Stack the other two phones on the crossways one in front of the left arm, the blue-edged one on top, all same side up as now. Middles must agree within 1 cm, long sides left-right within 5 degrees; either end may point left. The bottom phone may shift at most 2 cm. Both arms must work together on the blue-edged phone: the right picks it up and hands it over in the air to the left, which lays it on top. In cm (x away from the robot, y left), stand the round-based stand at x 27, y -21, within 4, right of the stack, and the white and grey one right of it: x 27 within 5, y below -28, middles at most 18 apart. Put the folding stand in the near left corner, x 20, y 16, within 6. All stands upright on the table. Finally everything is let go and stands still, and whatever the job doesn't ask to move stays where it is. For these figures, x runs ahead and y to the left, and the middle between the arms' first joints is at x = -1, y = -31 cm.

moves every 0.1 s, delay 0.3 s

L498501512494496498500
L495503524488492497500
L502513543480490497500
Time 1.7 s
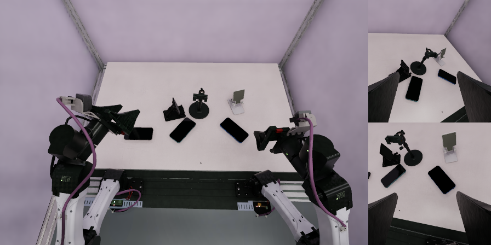C561 R567656331476528593596519519087 L451633341548495588580462454088

L507520556476487498500
L518534558474489500495
L522541556474489502495
L522542552477488503493
L523538549480487503500
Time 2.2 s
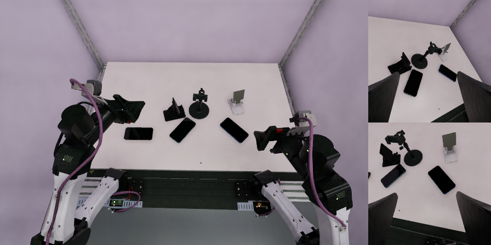C561 R567656331476528593596519519087 L454639353545513588582454465087

L524537547481487503495
L524538546481487503500
L523539547481486504495
L523539546482486504500
L526539547484487505495
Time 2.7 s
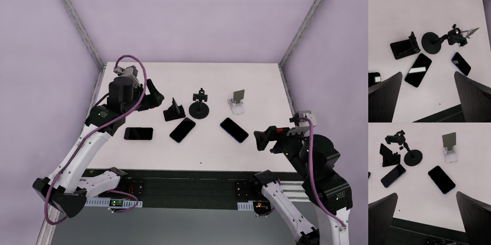C561 R567656331476528593596519519087 L467664373534550580588454491078

L526540547485487505500
L523541541489489504500
L520542535492491503500
L510534520495493503500
L505523514498495502500
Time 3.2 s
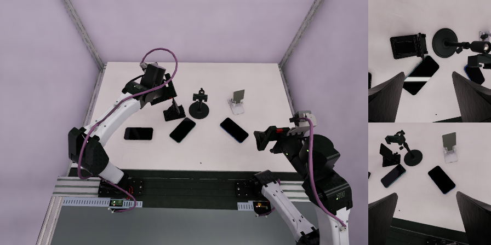C561 R567656331476528593596519519087 L478685391519573566592464513072

L503503511503496500500
L502492510505497498500
L502491509505497498500
L501492508504497499500
L501492507504497499500
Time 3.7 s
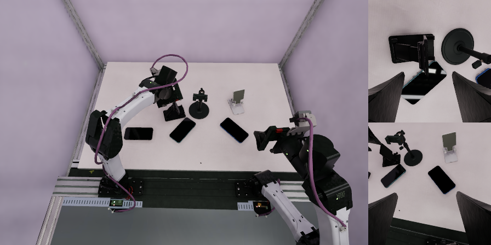C561 R567656331476528593596519519087 L481701395512581557593471521072

L500492507504497499500
L500492507504497499500
L501492507504498499500
L501493506504498499500
L500493506504498499500
L500493506504498499500
L500493506503498500500
L500494505503498500500
L500494505503498500500
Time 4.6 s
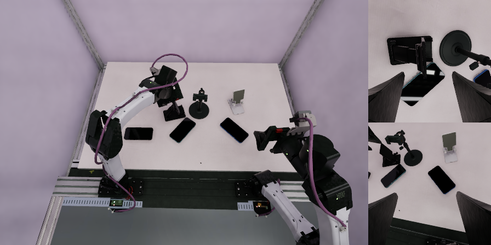C561 R567656331476528593596519519087 L481700396513580558593470521072

L500494505503498500500
L499494505503498500500
L500494505503498500500
L500494505503498500500
L500494505503498499500
L500494505503498499500
L501494504503498499500
L500494504503498499500
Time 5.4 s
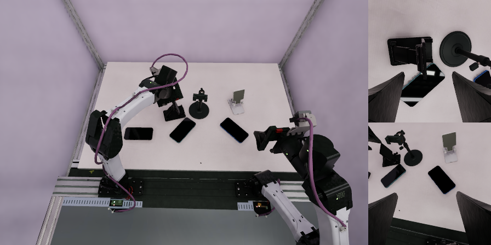C561 R567656331476528593596519519087 L481700397512580559593470521072

L501502505501499500492
L502510507500499501492
L502520507497499503490
L502528507495499504495
L501529505495499504500
L501524505496499503500
L501512505
L501504505
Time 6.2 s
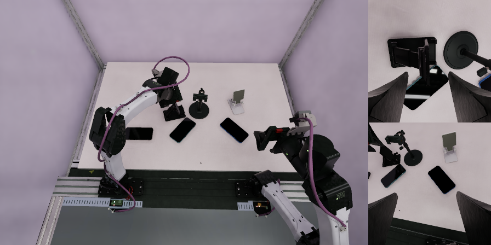C561 R567656331476528593596519519087 L481707397510583555594474522061

L501499505
L501497505
L501498504
L501498504
L501498504
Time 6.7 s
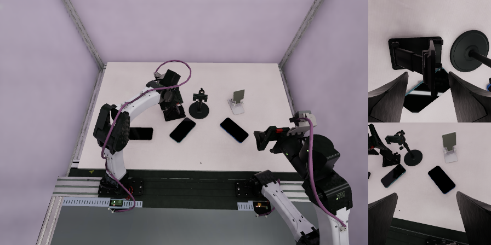C561 R567656331476528593596519519087 L481712397508585552594477523061

L501498504
L501498504
L501498504
L500498504
L501498503
L501498503
L501498503
L500498504
L500498504
L500498503
L501498503
L501498503501500500460
L501498503501499500460
L500498503501499500460
L501498503501500500477
L500498503501499500483
L500499503501499500485
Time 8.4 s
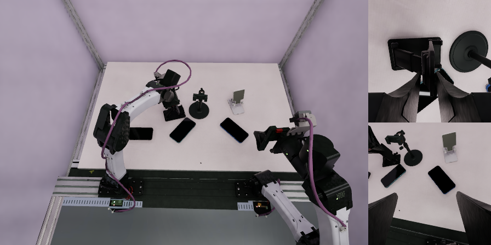C561 R567656331476528593596519519087 L481712398508585552594476523020

L497489498499499502485
L494480493497499503485
L480463486497499503490
L468448482
L451444474501498500490
L436439470504497498490
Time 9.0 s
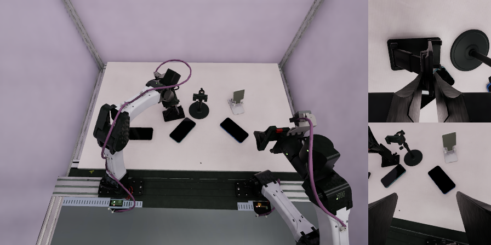C561 R567656331476528593596519519087 L481711397507586550595478524016

L427446464505497497490
L424463457
L427480453498500500490
L430490453497502501490
L431494454498503500490
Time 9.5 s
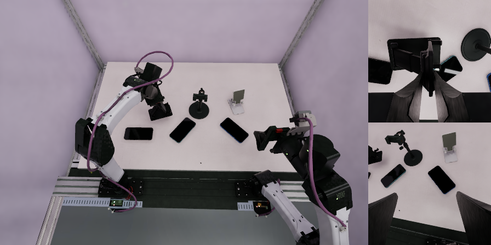C561 R567656331476528593596519519087 L461694388504585553593477530016

L432495454499504500490
L433498456501504500490
L436501458502505500490
L437507459502506500490
L437510462503506501490
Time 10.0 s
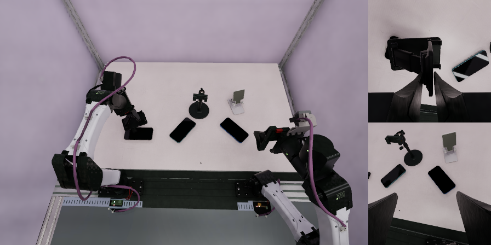C561 R567656331476528593596519519087 L434691374500586552590477537016

L435515465504505502490
L435518469505503503490
L450530477505502502490
L465540488505501501490
L487538498504504500490
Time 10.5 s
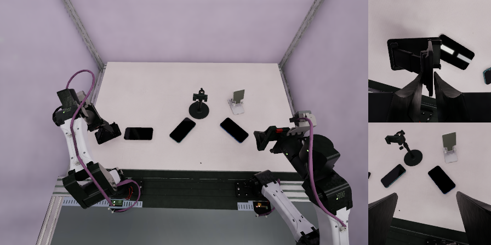C561 R567656331476529593596519519087 L403694358494585552586478546016

L498528503504505499490
L501514506505505500490
L501508506506504500490
L501504505505504499490
L502502505505503499490
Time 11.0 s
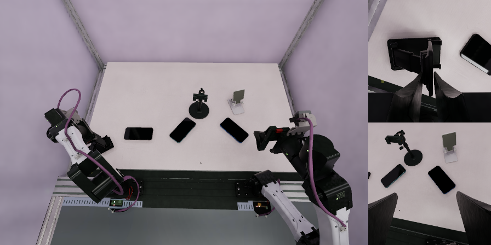C561 R567656331476529593596519519087 L390710349492587548583479552016

L501498505505503499490
L502498505504503499490
L502498504504503499490
L502498504504503498490
L502498504504503499490
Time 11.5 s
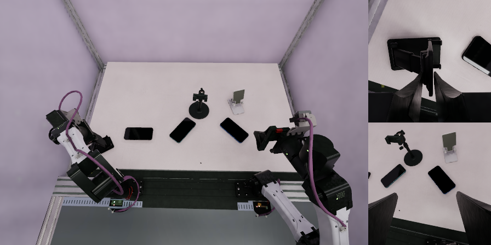C561 R567656331476529593596519519087 L390712349492587549584479551016

L502498504504503499490
L502498504504503499490
L503498504504503499490
L503498504504503499490
L502499503503503499490
L502499502503502499490
L502499502503502499490
L502499502502502499490
L502499502502502499490
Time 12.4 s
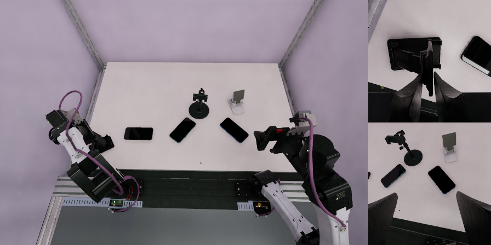C561 R567656331476529593596519519087 L390712350493586550584478549016

L502499502502502499490
L502499502502502499490
L502499502502502499490
L502499502502502499490
L502499502
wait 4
L499500500501500500540
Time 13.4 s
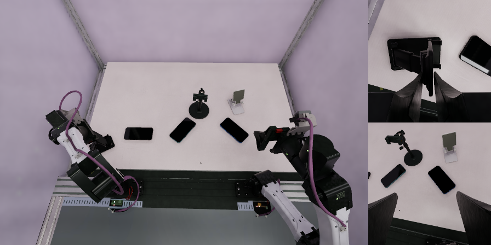C561 R567656331476529593596519519087 L391711350494585552585477548016

L499500500501500500540
L500500500500500500540
L501501498499500500519
L502501498499500499514
L502501498499500499508
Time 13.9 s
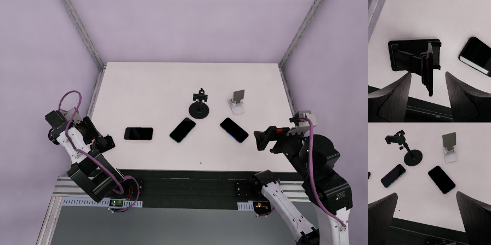C561 R567656331476529593596519519087 L390711351494585553585476547053

L502502497
L501502497
L501502497
L501502497
L501502497
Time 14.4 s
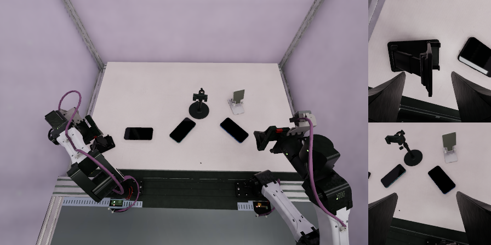C561 R567656331476529593596519519087 L390711351495584554585476547069

L505492493
L509481490
L512457491503511504500
L512433496508523509500
L507435502513534512500
L506451503513541511500
L518483503508540506500
L530500506505538503500
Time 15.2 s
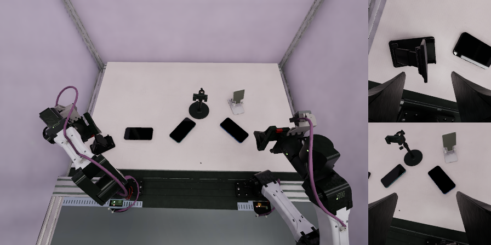C561 R567656331476529593596519519087 L391699350495581559591479536069

L552507516506531502500
L569509522508525501500
L582513525509518499517
L581509526510510499517
L576507529511504499512
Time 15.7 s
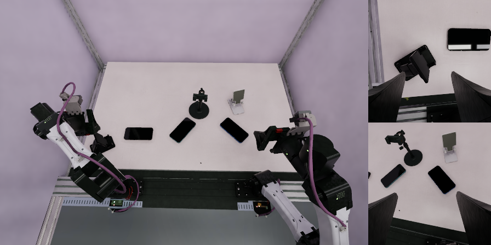C561 R567656331476529593596519519087 L398693355514574566599487493069

L573507532511501499500
L572508532511500499500
L572506534511500498500
L573505534512500498500
L575505535513500498500
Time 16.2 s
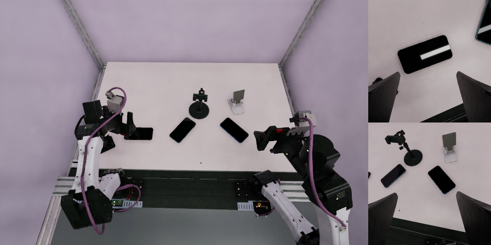C561 R567656331476529593596519519087 L434699362535567566592489463086

L576508533513501498500
L577508532513502498500
L577505532514502496500
L579503533515502495500
L573509531514502495500
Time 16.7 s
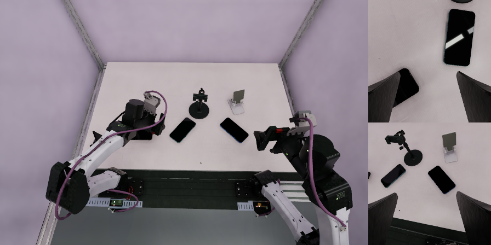C561 R567656331476529593596519519087 L467707368546563563583494445086

L568512528513502494500
L543516520508499496500
L521518513504497499500
L509502513504495498500
L506492512504494497500
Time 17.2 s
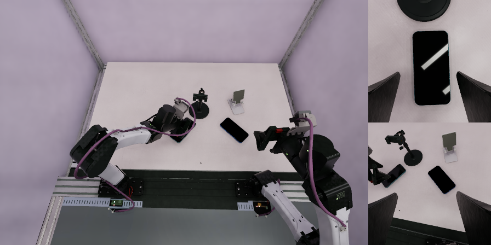C561 R567656331476529593596519519087 L493722373552562559575500434086

L506488511504495496500
L505489510504495497500
L505489509504495497500
L505490508503495497500
L504490508503495497500
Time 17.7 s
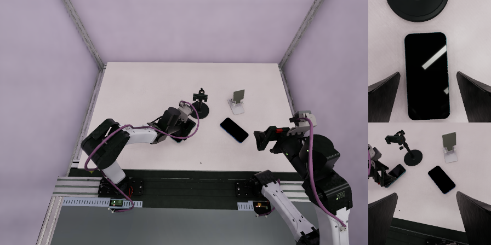C561 R567656331476529593596519519087 L495727374552562559575500434086

L504491508503495497500
L504491508503495498500
L504491508503495498500
L504491507503495498500
L504491507502495498500
L504492507502495498500
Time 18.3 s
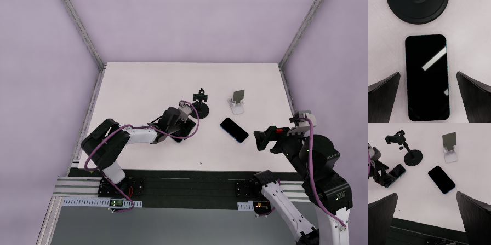C561 R567656331476529593596519519087 L496727374552561559575500434086

L504491507502495498500
L504491507502495498500
L504492507502495498500
L504491507502495498500
L504492507502496498500
L504491507502496498500
L504498507501496499500
L504504507500496500500
L504510507499496501500
L504511508499496502500
L505506509500496501500
L506502510501496500500
L505498509501496499500
L504497507501496499500
L503497506501496500500
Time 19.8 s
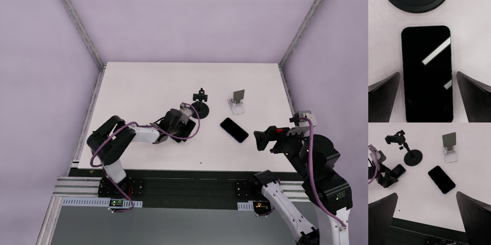C561 R567656331476529593596519519087 L495733374549566557575501434086

L502497506501496500500
L502497506501496500500
L502497506501496500500
L502498506501496500500
L502497506501496500500
L502497505501496500500
L501498504501496500500
L501498504501496500500
L501497504501497500500
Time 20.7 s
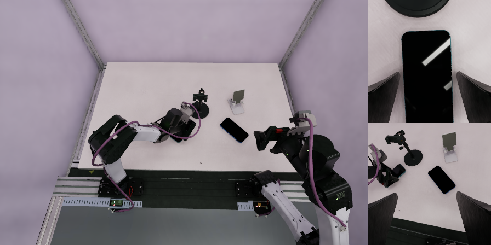C561 R567656331476529593596519519087 L496733375549565557575501434086

L502498504501497500500
L502497504501497500500
L502497504501497500500
L502497504501497500500
L502497504501497500500
L502497504501497500500
L501498504501497500500
L501498502
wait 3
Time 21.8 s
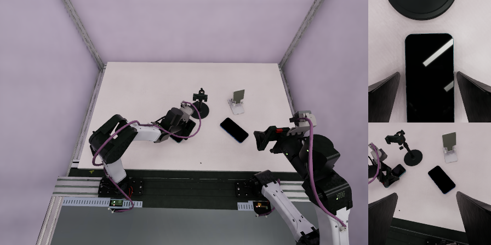C561 R567656331476529593596519519087 L496733376548565559577501436086

hold
R494499505501496498500 L501499499500500500460
R489497509503492496500 L500500500500500500460
R478504526503485490500 L500500500500500500460
R469511542504478484500 L500500500500500500460
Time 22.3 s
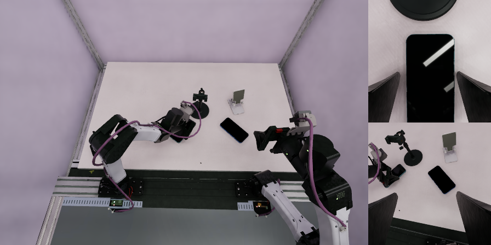C561 R567656331476529593596519519087 L496733376547565560578502437086

R472528555502477481500 L496495492496504503460
R476537559502475480500 L493490484493507506460
R485543552505476483500 L479474479492520508490
R492544546509476485500 L466458476492532508490
R496546541511477488500 L450453483496541504490
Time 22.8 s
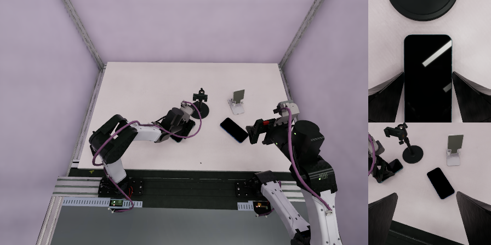C561 R562663342468535588595508531087 L496732376547566559578502437072

R498547539512477488500 L442454493500544499490
R498548539513477489500 L442471492502544497490
R499548539514478490500 L445485486501543497490
R501550537514480491500 L454491482501541495490
R502550535515482492500 L460489483502539493490
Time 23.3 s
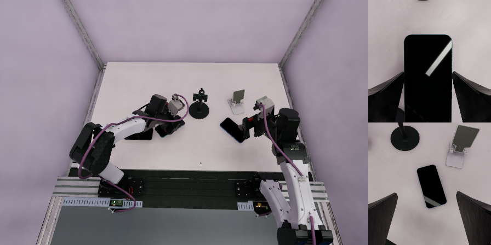C561 R562687358457544579587495550087 L479720375555573540558501419072

R502552524510486495500 L465490485503536491490
R501553514505490498500 L467493483502534490490
R499540505501493500500 L470495482502531489490
R497526501500495501500 L472494482502529488490
R496509502503496501500 L474496485501523487490
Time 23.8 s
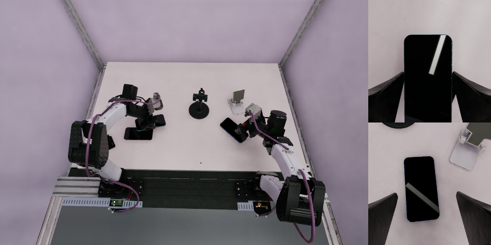C561 R564713368448547571577490563087 L458718376564574521530502405072

R497501501504496501500 L476498488499517486490
R496499499503496501500 L488504484499511487490
R496498498502496501500 L499509480500507489490
R496500497501497501500 L509503479500505490490
R497500497501497501500 L512500481499503490490
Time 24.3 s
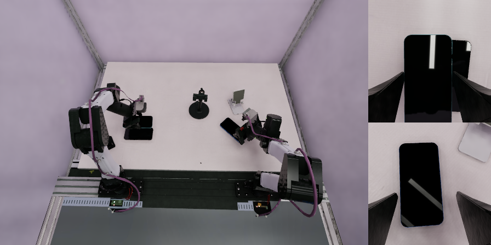C561 R564726369446551567575492566087 L440721377570572504503503400072

R497500497501497501500 L511494488499501490490
R496500497501497501500 L511492490499500491490
R497500497501497501500 L511492489499500491490
R496500497501497501500 L511492489498500491490
R497500497501497501500 L511492489498500491490
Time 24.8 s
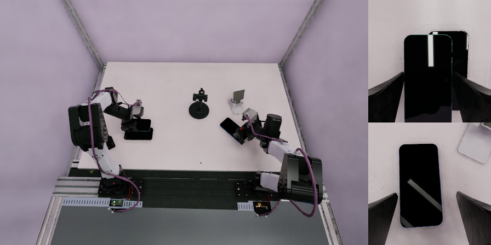C561 R564726369446550568575492566087 L439724374571571501497503400072

R496500497501497501500 L511492488498500491490
R496500497501497501500 L511492488498500491490
R497500497501497501500 L511492488498500491490
R496500497501497501500 L511492488498500491490
R496500497501497501500 L511492488498500491490
R497500497501497501500 L510493489498499491490
R496500497501497501500 L508493491498499493490
R496500497501497501500 L505492495499499495490
R496500497501497501500 L503492498500499496490
R497500497501497501500 L502493498500499497490
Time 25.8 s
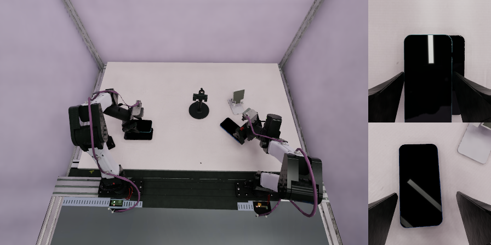C561 R564726369446550568575492566087 L440725373573568500497503400072

R497500497501497501500 L501493498500499497490
R497500496 L501494499
R497500497 L501494499
R497501497 L501494499
R498501497 L501494499
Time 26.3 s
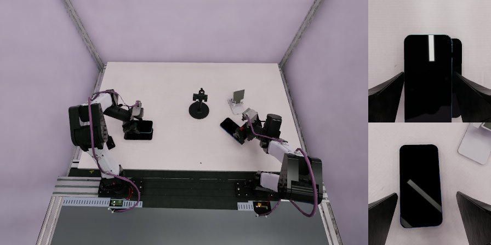C561 R564726369446550567574491566087 L441724372575566499497502400072

R498501497 L501494499
R497501496 L501494499
R497501496 L501494499
R498501496 L501494499
R498501497 L501495500
R498501497 L501496500
R498501497 L500497501
R498501497 L500498501
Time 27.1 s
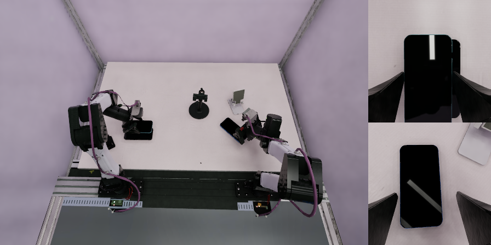C561 R564725369445550567574491567087 L441723371576565499498501400072

R498501497 L500498501
R498501497 L500498501
R498501497 L500498501
R499500498 L500498501
hold
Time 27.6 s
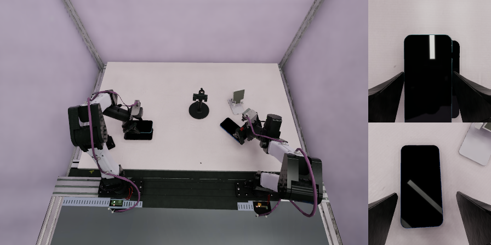C561 R564726369444549567574491567087 L441723371576565499498501400072

hold
hold
hold
hold
R499505499497499501500 L499505498502500500490
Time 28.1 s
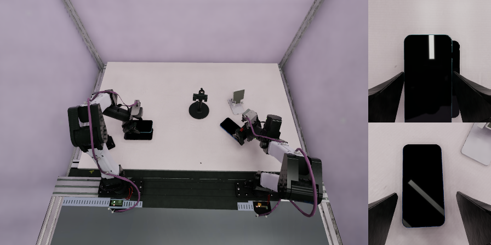C561 R563726368444549566573492568087 L441723371576565500498502400072

R499511498494499501500 L498510496503499500490
R499517498492499501500 L498514491502499500490
R499519498490499501500 L499517489500499500490
R499515500492499501500 L499512495
R500510502494500501500 L500508499
R500503505 L499505503
R501499506 L499504502
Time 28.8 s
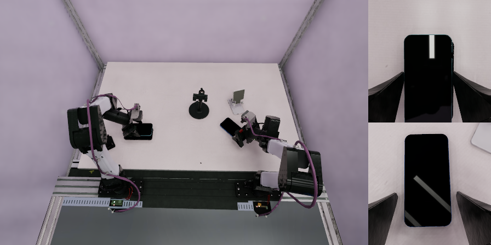C561 R563732366443554562572498569087 L441726368577564500499501400072

R501499505 L499504501
R501499505 L499504501
R501499505 L500504501
R501499505 L500504501
R501499505 L500504501
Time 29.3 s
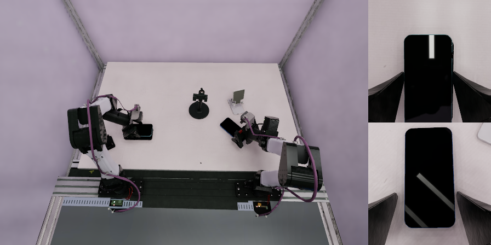C561 R563733366442555560572500569087 L441726368577564500499501400072

R501499505 L500504501
R501499504 L500504501
R501499502 L500504501
L500503500
L500502500
L500502499
L500502499
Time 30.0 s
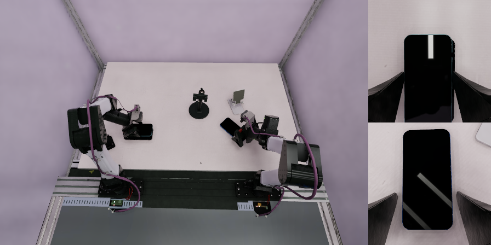C561 R563733367442555559572501569087 L441727368577564501499503400072

L500502499
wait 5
L500503497
L500504495501501501490
L500504493
L499503493501501501490
L499499498
L498498501
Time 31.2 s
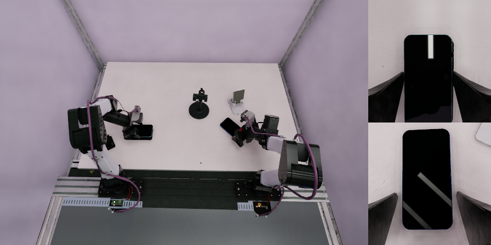C561 R563733367442556559572502569087 L441728367577564500499502400072

L498497502
L498497501
L498497501
L498497501
L498498501
L498498501
L498498501
L498498501
L498498501
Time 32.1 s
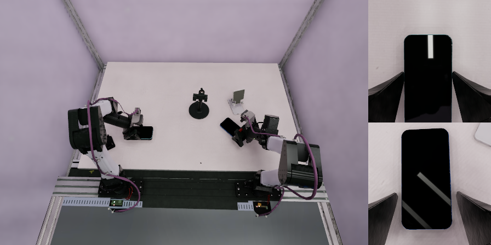C561 R563733367442556560573501569087 L442729365577564500498502400072

L498498501
L498499501
hold
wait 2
R499500500500499500460 L499504500
R499500500500499500460 L499507500
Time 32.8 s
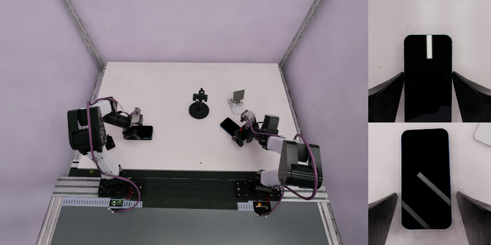C561 R563733367442556560573501569087 L441728366577564501498503400072

R499500500500499500460 L499507500499500500516
R500500500500500500460 L500507499499500500516
R498495493496500501460 L500506499498500500515
R497490487492500502460 L500506498
R490477487489505498490 L500498497500500501500
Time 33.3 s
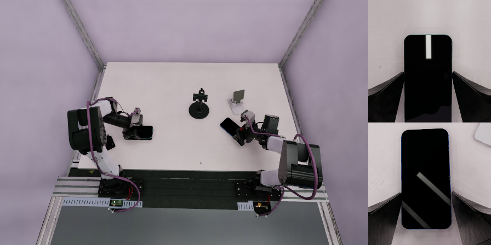C561 R563733367443556560573501569072 L441728366576564501498504400078

R483465492488511495490 L501491495502500501500
R463460496490511492490 L501477493499497501500
R450463497492511491490 L501466490496495501500
R441476493490510490490 L504462492482486504500
R439484491489510490490 L506462496470477507500
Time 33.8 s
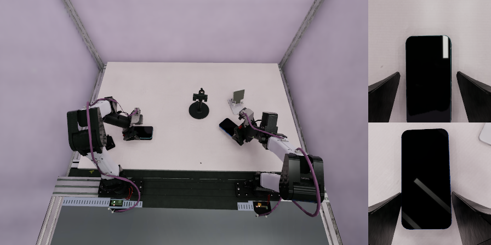C561 R561728364445561557574505567072 L441728366576565502498506400086

R438487492489509489490 L510471501463472509500
R437489494489509489490 L513483499459471510500
R436489493490508489490 L513494495457469511500
R435490491490507488490 L512501496457468512500
R435490491491507488490 L512506498457467513500
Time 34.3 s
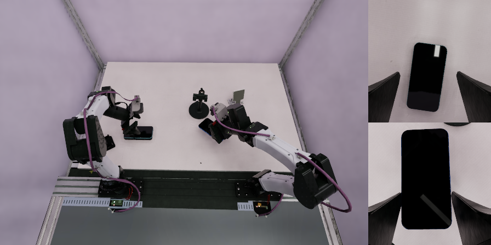C561 R531715359452574547572503570072 L443712367573568506515492401086

R434490491491506488490 L513507499458467514500
R433492493493504490490 L513505500460466515500
R433494495495502492490 L513504501462466516500
R455506499498502495490 L513504501463466517500
R477516502500502497490 L513505502464465517500
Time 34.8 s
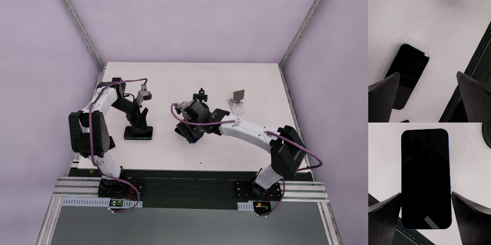C561 R503710354460584536571503570072 L449710367566575498544459420086

R499516503501504497490 L513506502465465518500
R502510506503504498490 L513506502465464519500
R502509506503503498490 L514505503466464520500
R502509506503503498490 L514506504467464521500
R502509506503502499490 L514506504468464522500
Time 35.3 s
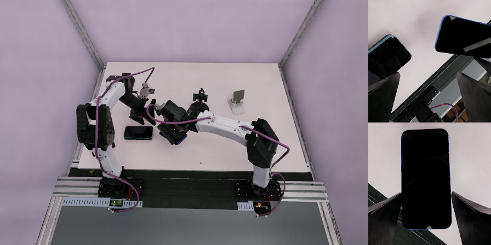C561 R484710351463588531570504572072 L455710368557581489575443468086

R502509506503502499490 L514507503469464523500
R502509506503502499490 L514507503470463523500
R501508506503502499490 L514507503471463524500
R501507506503502499490 L515508504472463525500
R501506506502502499490 L517509505474463525500
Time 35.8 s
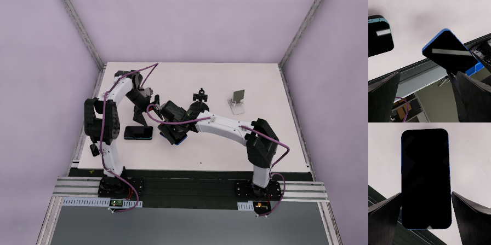C561 R484711351464588531570504571072 L460709370548585480587456519086

R500505505 L521510499478467523500
R500505505 L525511493481472521500
R500505504 L523512486486483516500
R500505504 L520514480491492511500
R500505504 L510514484494496509500
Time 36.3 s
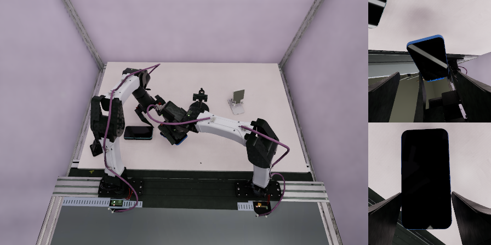C561 R485711352464588532571503571072 L467709370539588473578484561086

R500505504 L504512490497498507500
R500505504 L501505500501498505500
R500505504 L499504502502498505500
R500505503 L498504501501499505500
R500505503 L498504501501499505500
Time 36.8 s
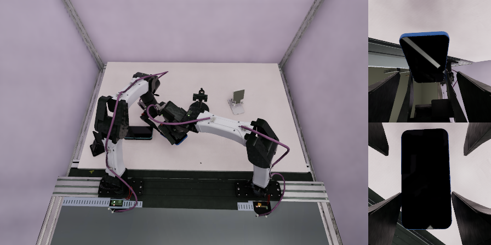C561 R485711352464588532571503571072 L474711364535587466573497568086

R500505503 L498504500501499505500
R501504502 L498504500501499505500
R501504502 L498505500501499505500
R501504502 L498505500501499505500
R501504502 L498505500501499505500
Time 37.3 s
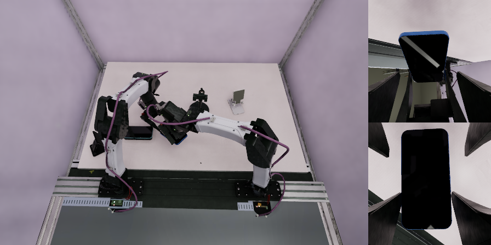C561 R484712352465588533571502570072 L474711365535587467573497568086

R501504502 L498504500501499505500
R501504502 L498504500501499505500
R501504502 L498504500501500505500
R501504501 L498504500501500505500
R501503501 L498504500501500505500
L498504500501500505500
L498504500501500505500
L498504500501499504500
L499503501501499503500
hold
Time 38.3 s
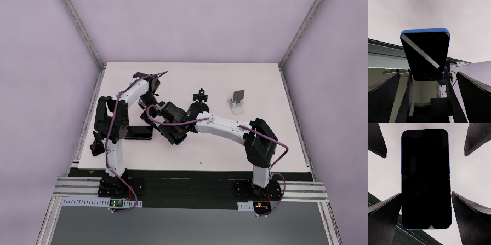C561 R485713353465588533571502570072 L474712365535588467573497569086

hold
hold
hold
L503508499
L506516500501498500500
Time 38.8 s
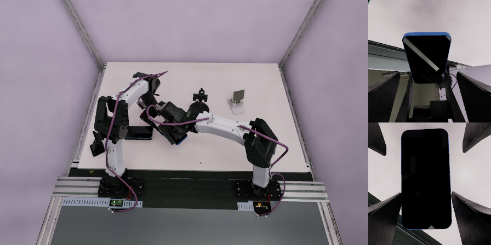C561 R485713353465588534571501570072 L473712365533589468572499569086

L508522497
L509525496500498500500
L507520495500499500500
L506515494499500500500
L504509497
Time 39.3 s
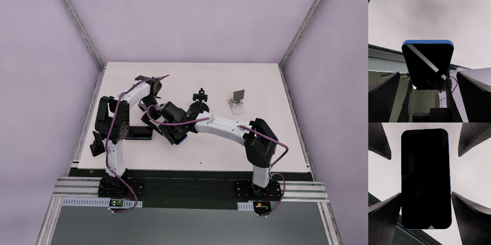C561 R485713353465588534571501570072 L474717363532589467572500570086

L502505499
L501503501
L501503500
L501502500
L500502499
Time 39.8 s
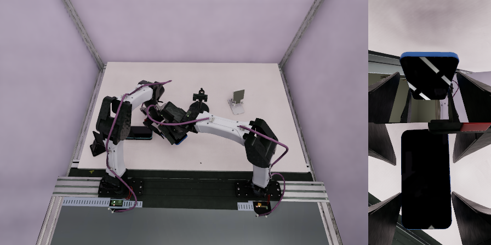C561 R485713353465588534571501570072 L476721361531589467572501570086

L500502499
L500502499
L500502499
L500502499
L500502499
L501502499
hold
L501502500499500499460
L501502500499500499460
L501501500499500499460
L501501499499500500460
L501501499499500500460
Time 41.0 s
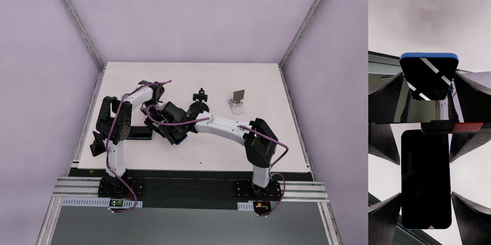C561 R484713353465588533571502570072 L476721362531589467572501570074

L501501499499500499460
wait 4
L501501499
hold
R500500500501500500516
R500500500501500500516
R500500500501500500515
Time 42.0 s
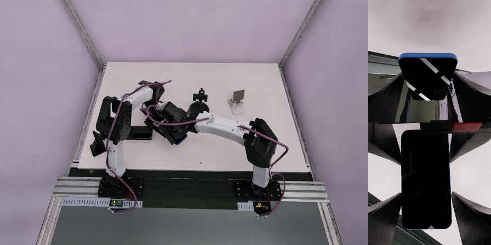C561 R484713353465588533571502570072 L476721362531589467571501570072

hold
R501501497
R501501497
R501501497
R501500497
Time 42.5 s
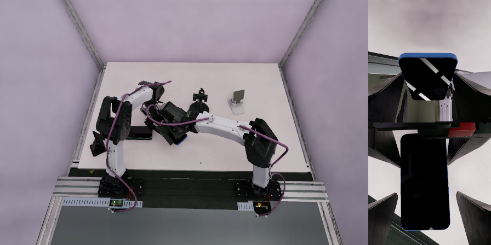C561 R484712354465587535572501570087 L476722362531589467571500570072

R501501497
R511492490497500497500
R521484483496501495500
R533463487496508495500 L487501502501495506490
R542441493497515496500 L475501505502490512490
R544426515500525501500 L452500507504481519490
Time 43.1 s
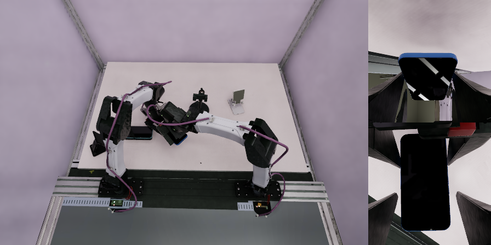C561 R485713353466588535572500569087 L476722361532589467571501570072

R546421537504533504500 L431498510507473525490
R549431552505538505500 L418491513511467527490
R549444555505540505500 L415487518515465528490
R545453558505539507500 L416488519517464526490
R540460563506539509500 L417492518517464525490
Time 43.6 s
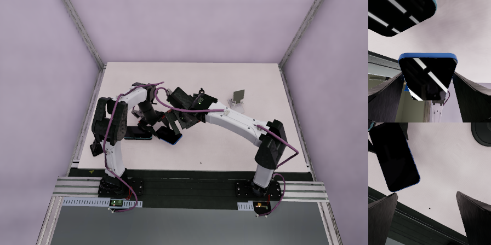C561 R496693360474587542586502550087 L465723361525592470559510580072

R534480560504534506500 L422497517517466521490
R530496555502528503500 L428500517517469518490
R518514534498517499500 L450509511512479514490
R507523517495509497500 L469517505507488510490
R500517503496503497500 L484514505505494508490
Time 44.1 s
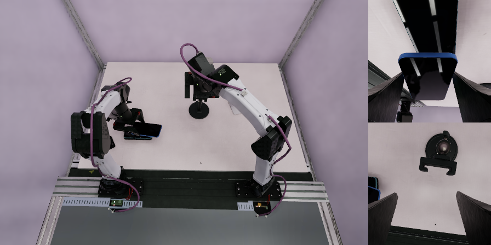C561 R512675386489579560599511504087 L437719365510599491518507598072

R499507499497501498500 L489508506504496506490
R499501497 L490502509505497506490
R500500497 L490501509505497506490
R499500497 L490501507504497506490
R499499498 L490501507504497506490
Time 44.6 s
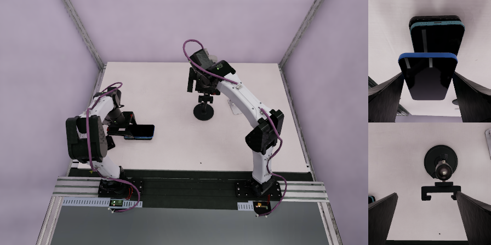C561 R515681393497581559599510492087 L430723363506600495506505600072

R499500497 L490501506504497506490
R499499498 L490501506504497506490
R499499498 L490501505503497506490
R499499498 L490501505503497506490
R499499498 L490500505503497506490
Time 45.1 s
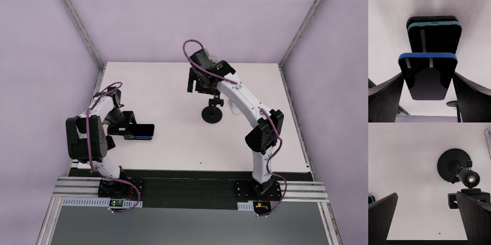C561 R515682393497581559599509492087 L430723364506600496505504600072

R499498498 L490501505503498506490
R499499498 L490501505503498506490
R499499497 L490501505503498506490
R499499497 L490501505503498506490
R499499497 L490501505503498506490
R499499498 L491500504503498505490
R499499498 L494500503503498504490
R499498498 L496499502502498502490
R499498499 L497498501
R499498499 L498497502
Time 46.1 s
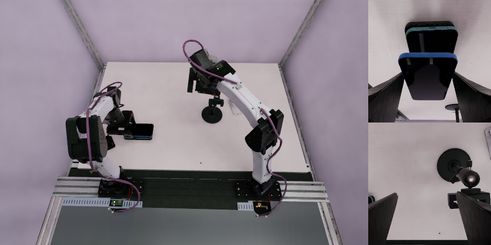C561 R515682393497581558599509492087 L428724365502600497504503600072

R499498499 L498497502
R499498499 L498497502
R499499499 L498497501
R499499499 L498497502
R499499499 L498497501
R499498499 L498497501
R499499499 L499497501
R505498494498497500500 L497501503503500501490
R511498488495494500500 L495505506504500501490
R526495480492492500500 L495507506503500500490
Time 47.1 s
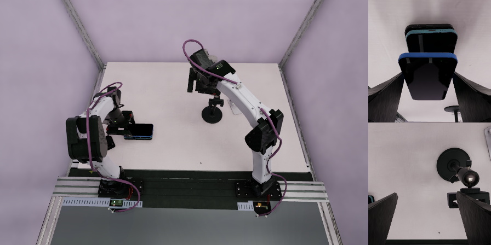C561 R515682393498581558599509492087 L428724365501600497503503600072

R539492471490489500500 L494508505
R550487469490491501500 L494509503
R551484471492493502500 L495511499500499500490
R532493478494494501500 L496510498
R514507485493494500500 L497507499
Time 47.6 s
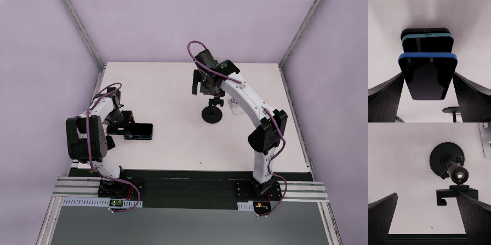C561 R522683390497585552600507494087 L427726366501600500502500600072

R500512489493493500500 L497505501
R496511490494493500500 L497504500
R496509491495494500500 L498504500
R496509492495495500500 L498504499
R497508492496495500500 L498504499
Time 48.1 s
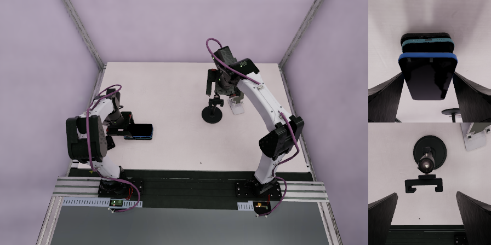C561 R534679387497587550600507494087 L426727366501600501502499600072

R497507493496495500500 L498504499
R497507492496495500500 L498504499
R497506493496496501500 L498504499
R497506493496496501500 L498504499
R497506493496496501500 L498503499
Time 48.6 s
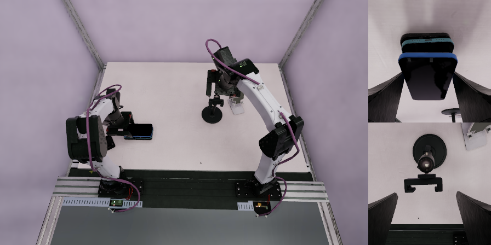C561 R534680387497587549600507495087 L426727366501600501502499600072

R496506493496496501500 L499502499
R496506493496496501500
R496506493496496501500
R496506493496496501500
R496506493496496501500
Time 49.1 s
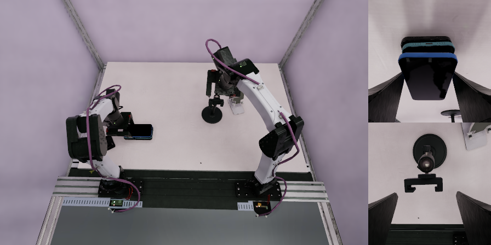C561 R534680386496587549600507495087 L425728366501600500501500600072

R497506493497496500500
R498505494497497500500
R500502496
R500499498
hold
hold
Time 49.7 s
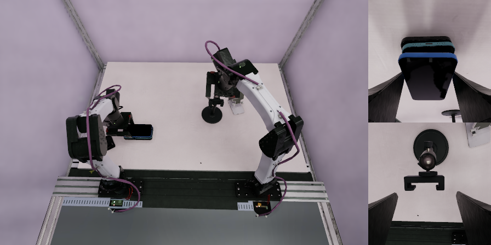C561 R533682385495589546600507497087 L425728366501600500502500600072

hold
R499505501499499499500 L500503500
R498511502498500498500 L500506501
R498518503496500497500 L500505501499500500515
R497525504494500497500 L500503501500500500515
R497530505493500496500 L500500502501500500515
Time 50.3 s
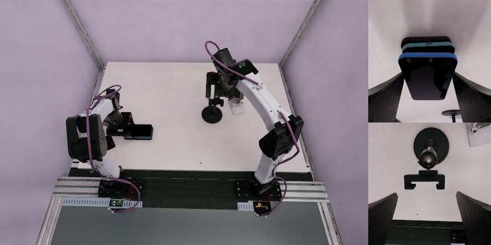C561 R533682385494589545600507498087 L425728366501600500502500600072

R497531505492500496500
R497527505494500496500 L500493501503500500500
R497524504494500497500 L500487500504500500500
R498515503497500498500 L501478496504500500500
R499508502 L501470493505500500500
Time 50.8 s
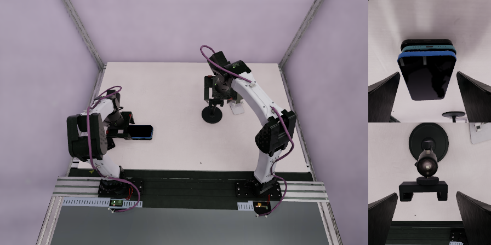C561 R533690386498592538600503498087 L425730366501600499502501600086

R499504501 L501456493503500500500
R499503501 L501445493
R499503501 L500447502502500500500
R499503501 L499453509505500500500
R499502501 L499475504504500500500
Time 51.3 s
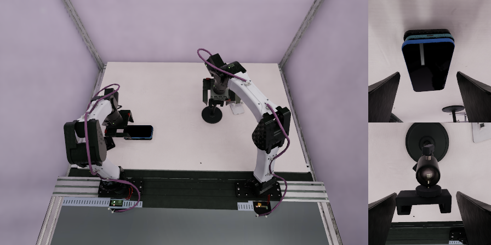C561 R532695386500594534600501498087 L426724365500600503502497600086

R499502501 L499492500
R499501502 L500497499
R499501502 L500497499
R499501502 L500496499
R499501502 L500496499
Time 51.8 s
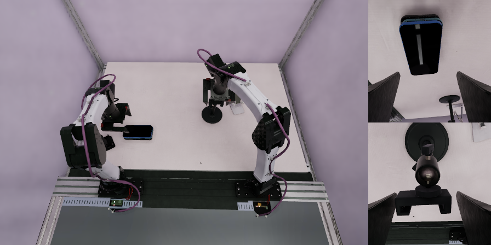C561 R532695386500594534600501498087 L425713367500600506502494600086

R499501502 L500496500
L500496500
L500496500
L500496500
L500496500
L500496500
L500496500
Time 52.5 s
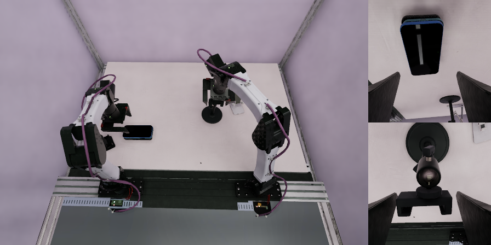C561 R532695387500594535600501498087 L425713367500600505502495600086

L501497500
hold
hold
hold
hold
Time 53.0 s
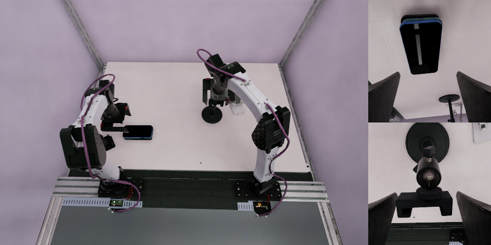C561 R532695387500594535600501498087 L425712367500600507502493600086

R500500500500500500460
R500500500500500500460
R500500500500500500460
R500499500500500500460
R500499500500500500460
R500499500500500500460
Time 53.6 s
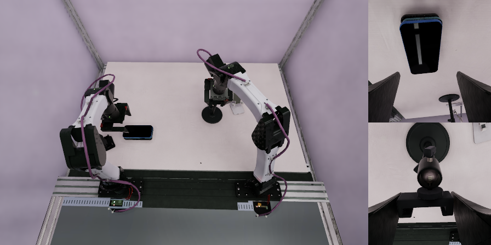C561 R532695387500594535600501498070 L425712367500600507502493600086

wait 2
R502488495
R503477490499500499490
R484463481501494501490
R464450474504489504490
R441450467508483507490
R429456462509480509490
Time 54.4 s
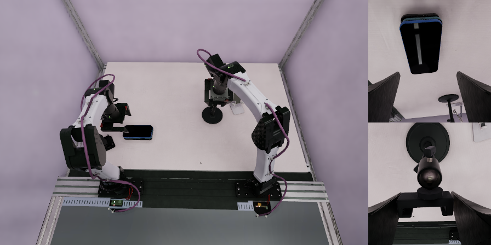C561 R532695385501595533600500498070 L425712367500600507502493600086

R427469458508479509490
R429476457507479508490
R428482461506480508490
R426487464506481508490
R437503475503485504490
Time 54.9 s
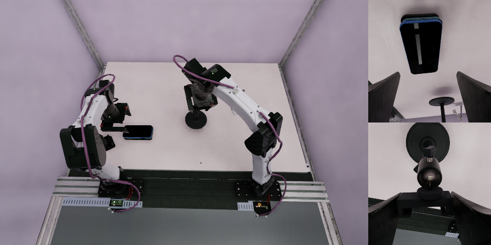C561 R509685370489593535597502525070 L425712367500600507502493600086

R449518485500490501490
R469517499500496500490
R483510507500500501490
R492497510502502504490
R494497509502502503490
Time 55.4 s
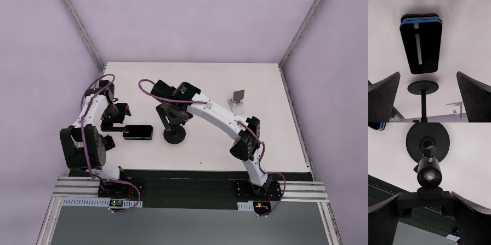C561 R485693355484594529587500549070 L425712367500600507502493600086

R494497508502502503490
R494497509502502503490
R494497509502502503490
R495497508502502503490
R495497508502502503490
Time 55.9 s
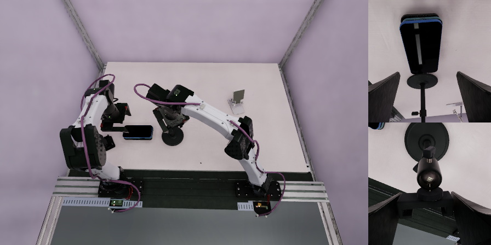C561 R483696355485595528587499550070 L425712367500600507502493600086

R495497508502502503490
R495497508502502503490
R495497508502502503490
R495497508502502503490
R495497508502502503490
R496497508502502503490
R497497507502502503490
R497497506502502503490
R497497506502501503490
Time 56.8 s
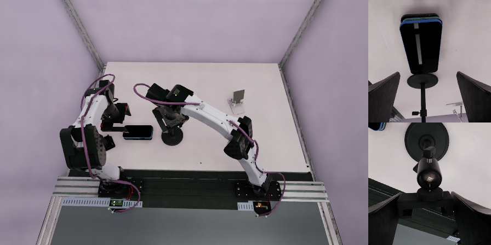C561 R483696355485595528587499550070 L425712367500600507502493600086

R498497506502501503490
R498497505501501502490
R498497505
R499497504
R499497504
R500497503
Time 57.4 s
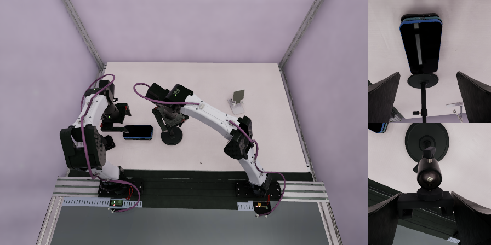C561 R482696356484595528587500550070 L425712367500600507502493600086

R500497503
R500497503
R500497503
R500497503
R500497503
R500497503
R500497503
R500497502
R500497502
R500497502
R500497501
R500497501
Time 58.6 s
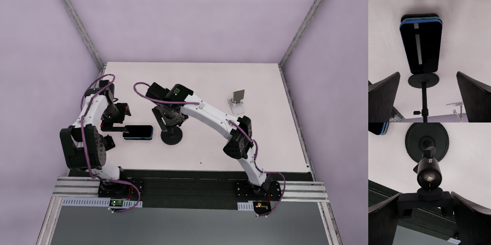C561 R482696356484594529587500549070 L425712367500600507502493600086

R500497501
R500497500
R500497500
R500497500
R500497500
R500497500
R500497500501501501518
R500497500501501501518
R500497500501501501518
R502498499
R504499497
R505499497
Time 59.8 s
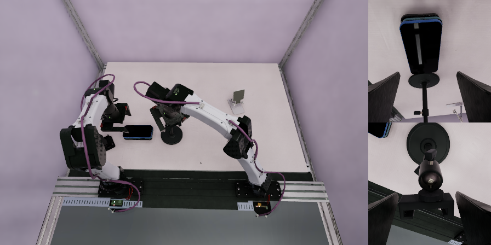C561 R481695357482594530587501549086 L425712367500600507502493600086

R505499497
R505499497
R505499497
R506488496501500501500
R508476495502500504500
R512459492504500507500
R516444490506500510500
R521425493509499513500
R525415497511498515500
R532433522511498511500
R540457543509498507500
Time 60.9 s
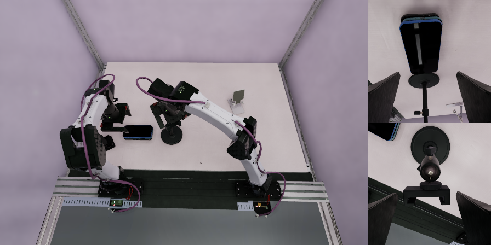C561 R482687357476591534587505549087 L425712367500600507502493600086

R549489558505500499500
R550509562503500496500
R547516558502498495500
R545522554501496495500
R549521550501496496500
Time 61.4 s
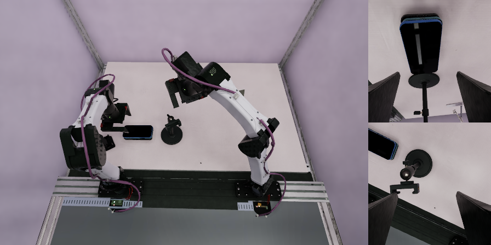C561 R497667372469583547590510543087 L425712367500600507502493600086

R552523550500496496500
R556525546500496495500
R557523544500496496500
R559527539500496496500
R561529536499496496500
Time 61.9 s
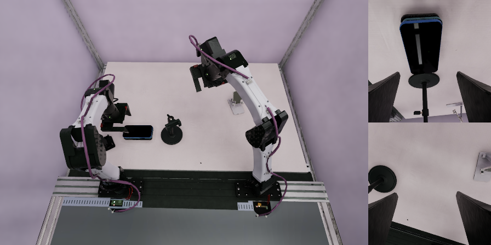C561 R519674393478584550593503536087 L425712367500600507502493600086

R563531532499497497500
R564528531500497497500
R554539525497498498500
R545549521495499499500
R521553511492497500500
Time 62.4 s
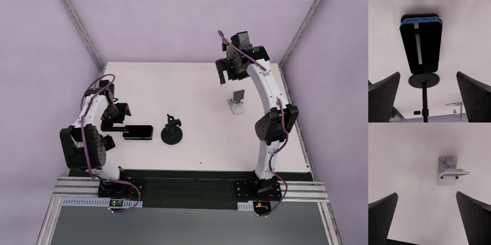C561 R551681410488585552596497528087 L425712367500600507502493600086

R503551504490495501500
R491533502493493502500
R489519501496493503500
R489510500498494503500
R489508499499494503500
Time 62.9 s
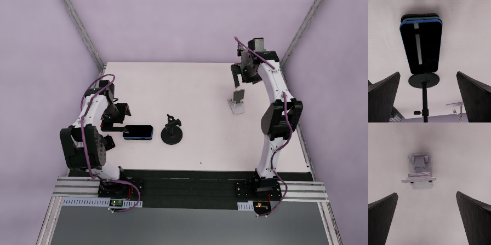C561 R569695415494588546597495522087 L425712367500600507502493600086

R489508499499494502500
R489508498498494502500
R490507498498495502500
R490506498498495502500
R490506498498495502500
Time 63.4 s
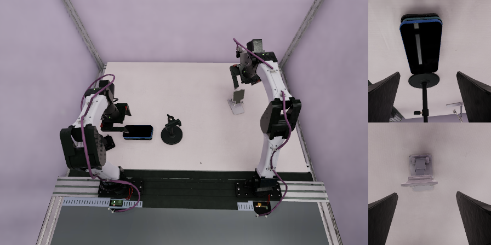C561 R568698416493589545597496523087 L425712367500600507502493600086

R490506498498495502500
R490506498498495502500
R490506498498495502500
R491506498498495502500
R492506498498496502500
R493505498499497501500
R495504498
R496504498
R496503498
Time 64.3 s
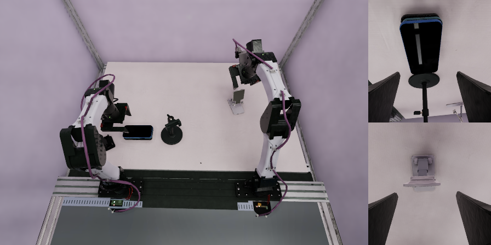C561 R567699416491589544596497526087 L425712367500600507502493600086

R497503498
R497502499
R496502499
R496501499
R496501499
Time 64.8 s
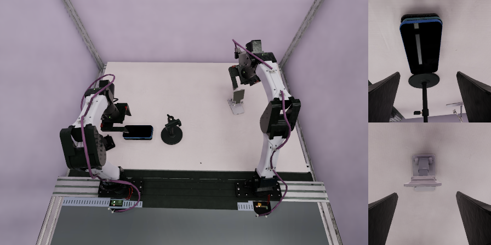C561 R567699416490589544596497527087 L425712367500600507502493600086

R496501499
R496501499
R497501499
R498501499
hold
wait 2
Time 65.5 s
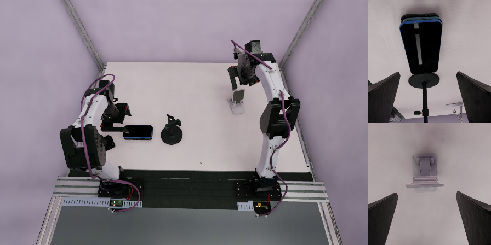C561 R566700416490590543596498528087 L425712367500600507502493600086

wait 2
R500498499
R501498499
R501498500
R501497500
R501496500
R501496500
R500504500499502500500
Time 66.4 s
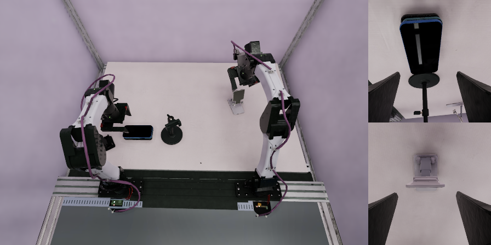C561 R566701415490590543596498528087 L425712367500600507502493600086

R500511499497503501500
R499522498494503500500
R499531497492503500500
R499536498491503500500
R500537497490503500500
R500526499493503500500
R500515499496503500500
R500506500498503500500
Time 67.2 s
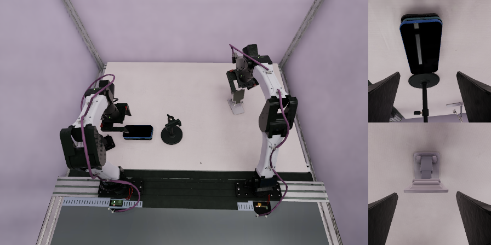C561 R565708415490592537596499528087 L425712367500600507502493600086

R500503500499503500500
R500503499498503500500
R500503499498503500500
R500504499498503500500
R500504499498503500500
R500504499498503500500
R500503499498503500500
R500503499498503500500
R500503499499503500500
R501503499
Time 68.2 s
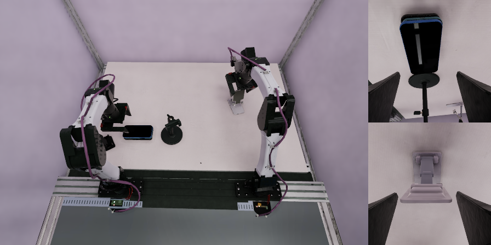C561 R565712414490593534596500528087 L425712367500600507502493600086

R501503500
R501503499499502500460
R501503499499502500460
R501502499499502500460
R501502499499502500460
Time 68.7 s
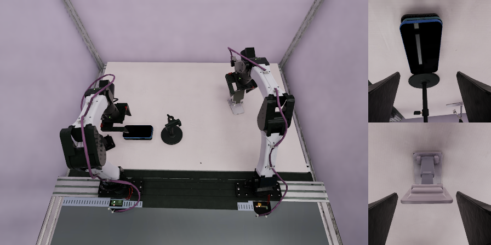C561 R565712414490594534596500527081 L425712367500600507502493600086

R501502499499502500460
R501502499499502500460
R501503499
R501502499
R500491497
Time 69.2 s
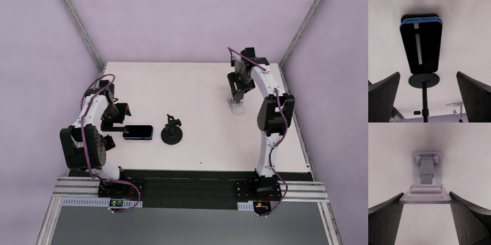C561 R565712415490593534596500527066 L425712367500600507502493600086

R500480495500503500490
R485466484502504500490
R471452475505504500490
R452449463507504500490
R442448452508503500490
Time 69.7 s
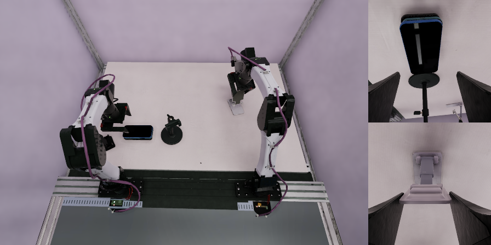C561 R565712414490594533597501525066 L425712367500600507502493600086

R440459446506504500490
R442472446503505500490
R445484448501506499490
R446490448500507499490
R447493448501506499490
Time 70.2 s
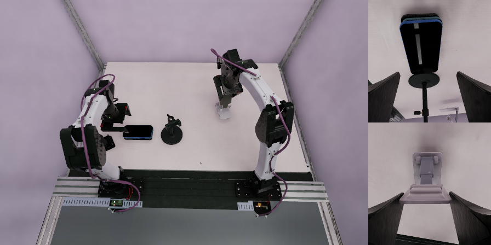C561 R542700398488593535596502527066 L425712367500600507502493600086

R447493448502504500490
R457505462504503501490
R466518478506501502490
R486521493506503501490
R499515504507504501490
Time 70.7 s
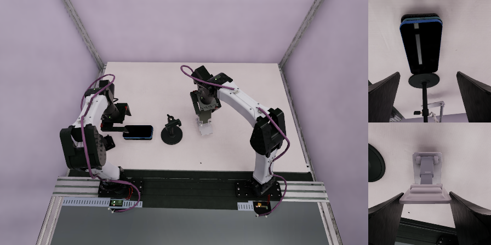C561 R519702378488594531596502530066 L425712367500600507502493600086

R504504510507504501490
R505500510507504500490
R506499508505503500490
R506499507504503499490
R507499507504503499490
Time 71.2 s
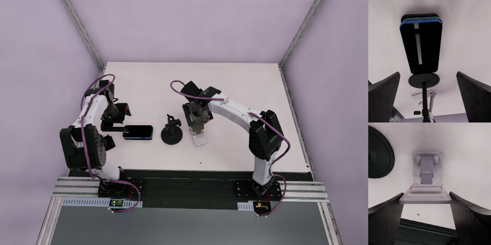C561 R510712368488595530595502532066 L425712367500600507502493600086

R506499506504502499490
R506499506503502499490
R506499506503502499490
R506499506503502498490
R506499506503502498490
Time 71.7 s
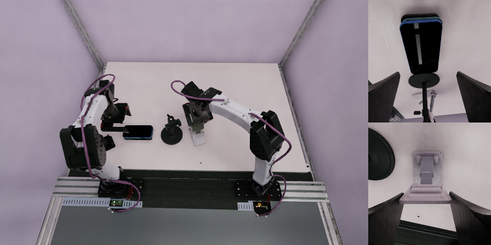C561 R510712369487594531595502531066 L425712367500600507502493600086

R506499506503502498490
R506499506503502498490
R506499507503502499490
R505499506503502499490
R506498505502502499490
R506498505502502499490
R506499504502502498490
R506499504502502498490
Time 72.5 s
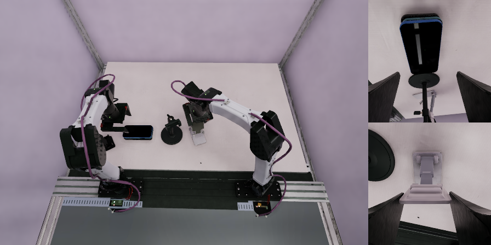C561 R510712369487594532595502531066 L425712367500600507502493600086

R506498504502502499490
R506498504502502499490
R506498504502502499490
R506498504502502498490
R506499504502502498490
R505498504
R505498504
R505498503
R505498503
R504498503
R504498503
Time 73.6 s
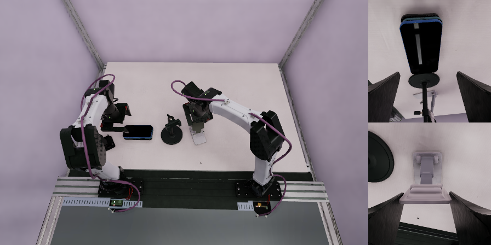C561 R510712369488594533595502531066 L425712367500600507502493600086

R504498503
R504498503
R504498503
R504498503
R503498502
R503498502
R503498501
R503498501
R502498501
R503498501
R502498501
R502498501
R502498501
R503499501501500500523
R502499501501500500523
R502499501501500500522
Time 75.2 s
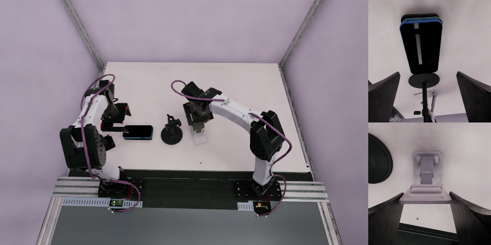C561 R511712370489594533595501530066 L425712367500600507502493600086

R501498500
R501488499501500502500
R502479498502500503500
R504466494503500504500
R506453491504499505500
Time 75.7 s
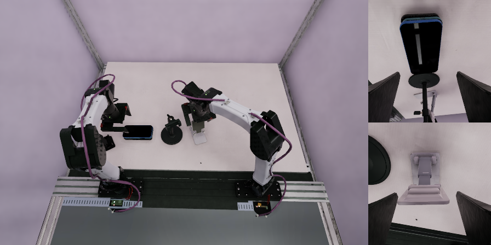C561 R512712370490594534596500529087 L425712367500600507502493600086

R505439492503499504500
R502429495503499503500
R497437502503499504500
R496453503503499504500
R499484499
R500503497
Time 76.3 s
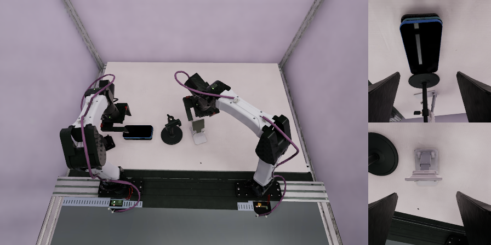C561 R513698369487592538596502529087 L425712367500600507502493600086

R499508498
R499508498
R498506499
R498505499
R498504499
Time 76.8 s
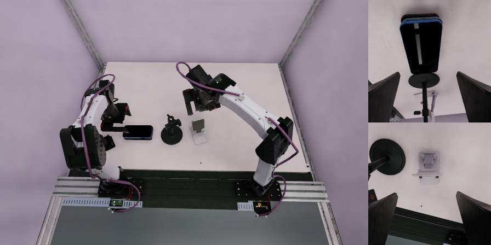C561 R512687371483589541596504529087 L425712367500600507502493600086

R498504499
R498504499
R498504499
R498504499
R498503500
R497502500
R497502500
R497502500
R497502500
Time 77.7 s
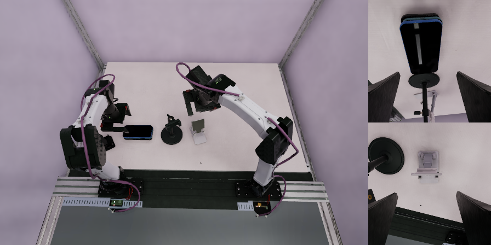C561 R512688370484590541596504529087 L425712367500600507502493600086

R497502500
R497502500
R497502500
R497502500
R498502500
R498501499
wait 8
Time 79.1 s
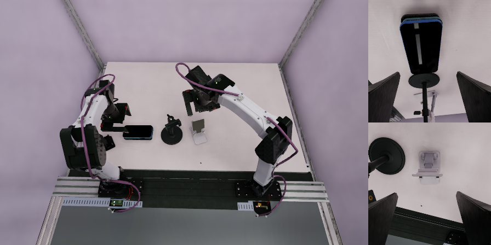C561 R512689370483590540596505529087 L425712367500600507502493600086

hold
hold
hold
hold
hold
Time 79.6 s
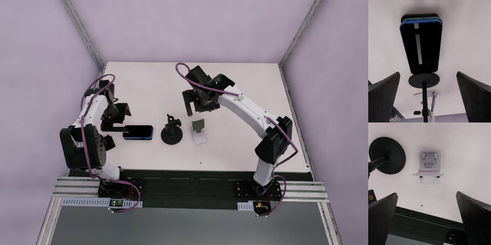C561 R511689370483590540596505529087 L425712367500600507502493600086

done
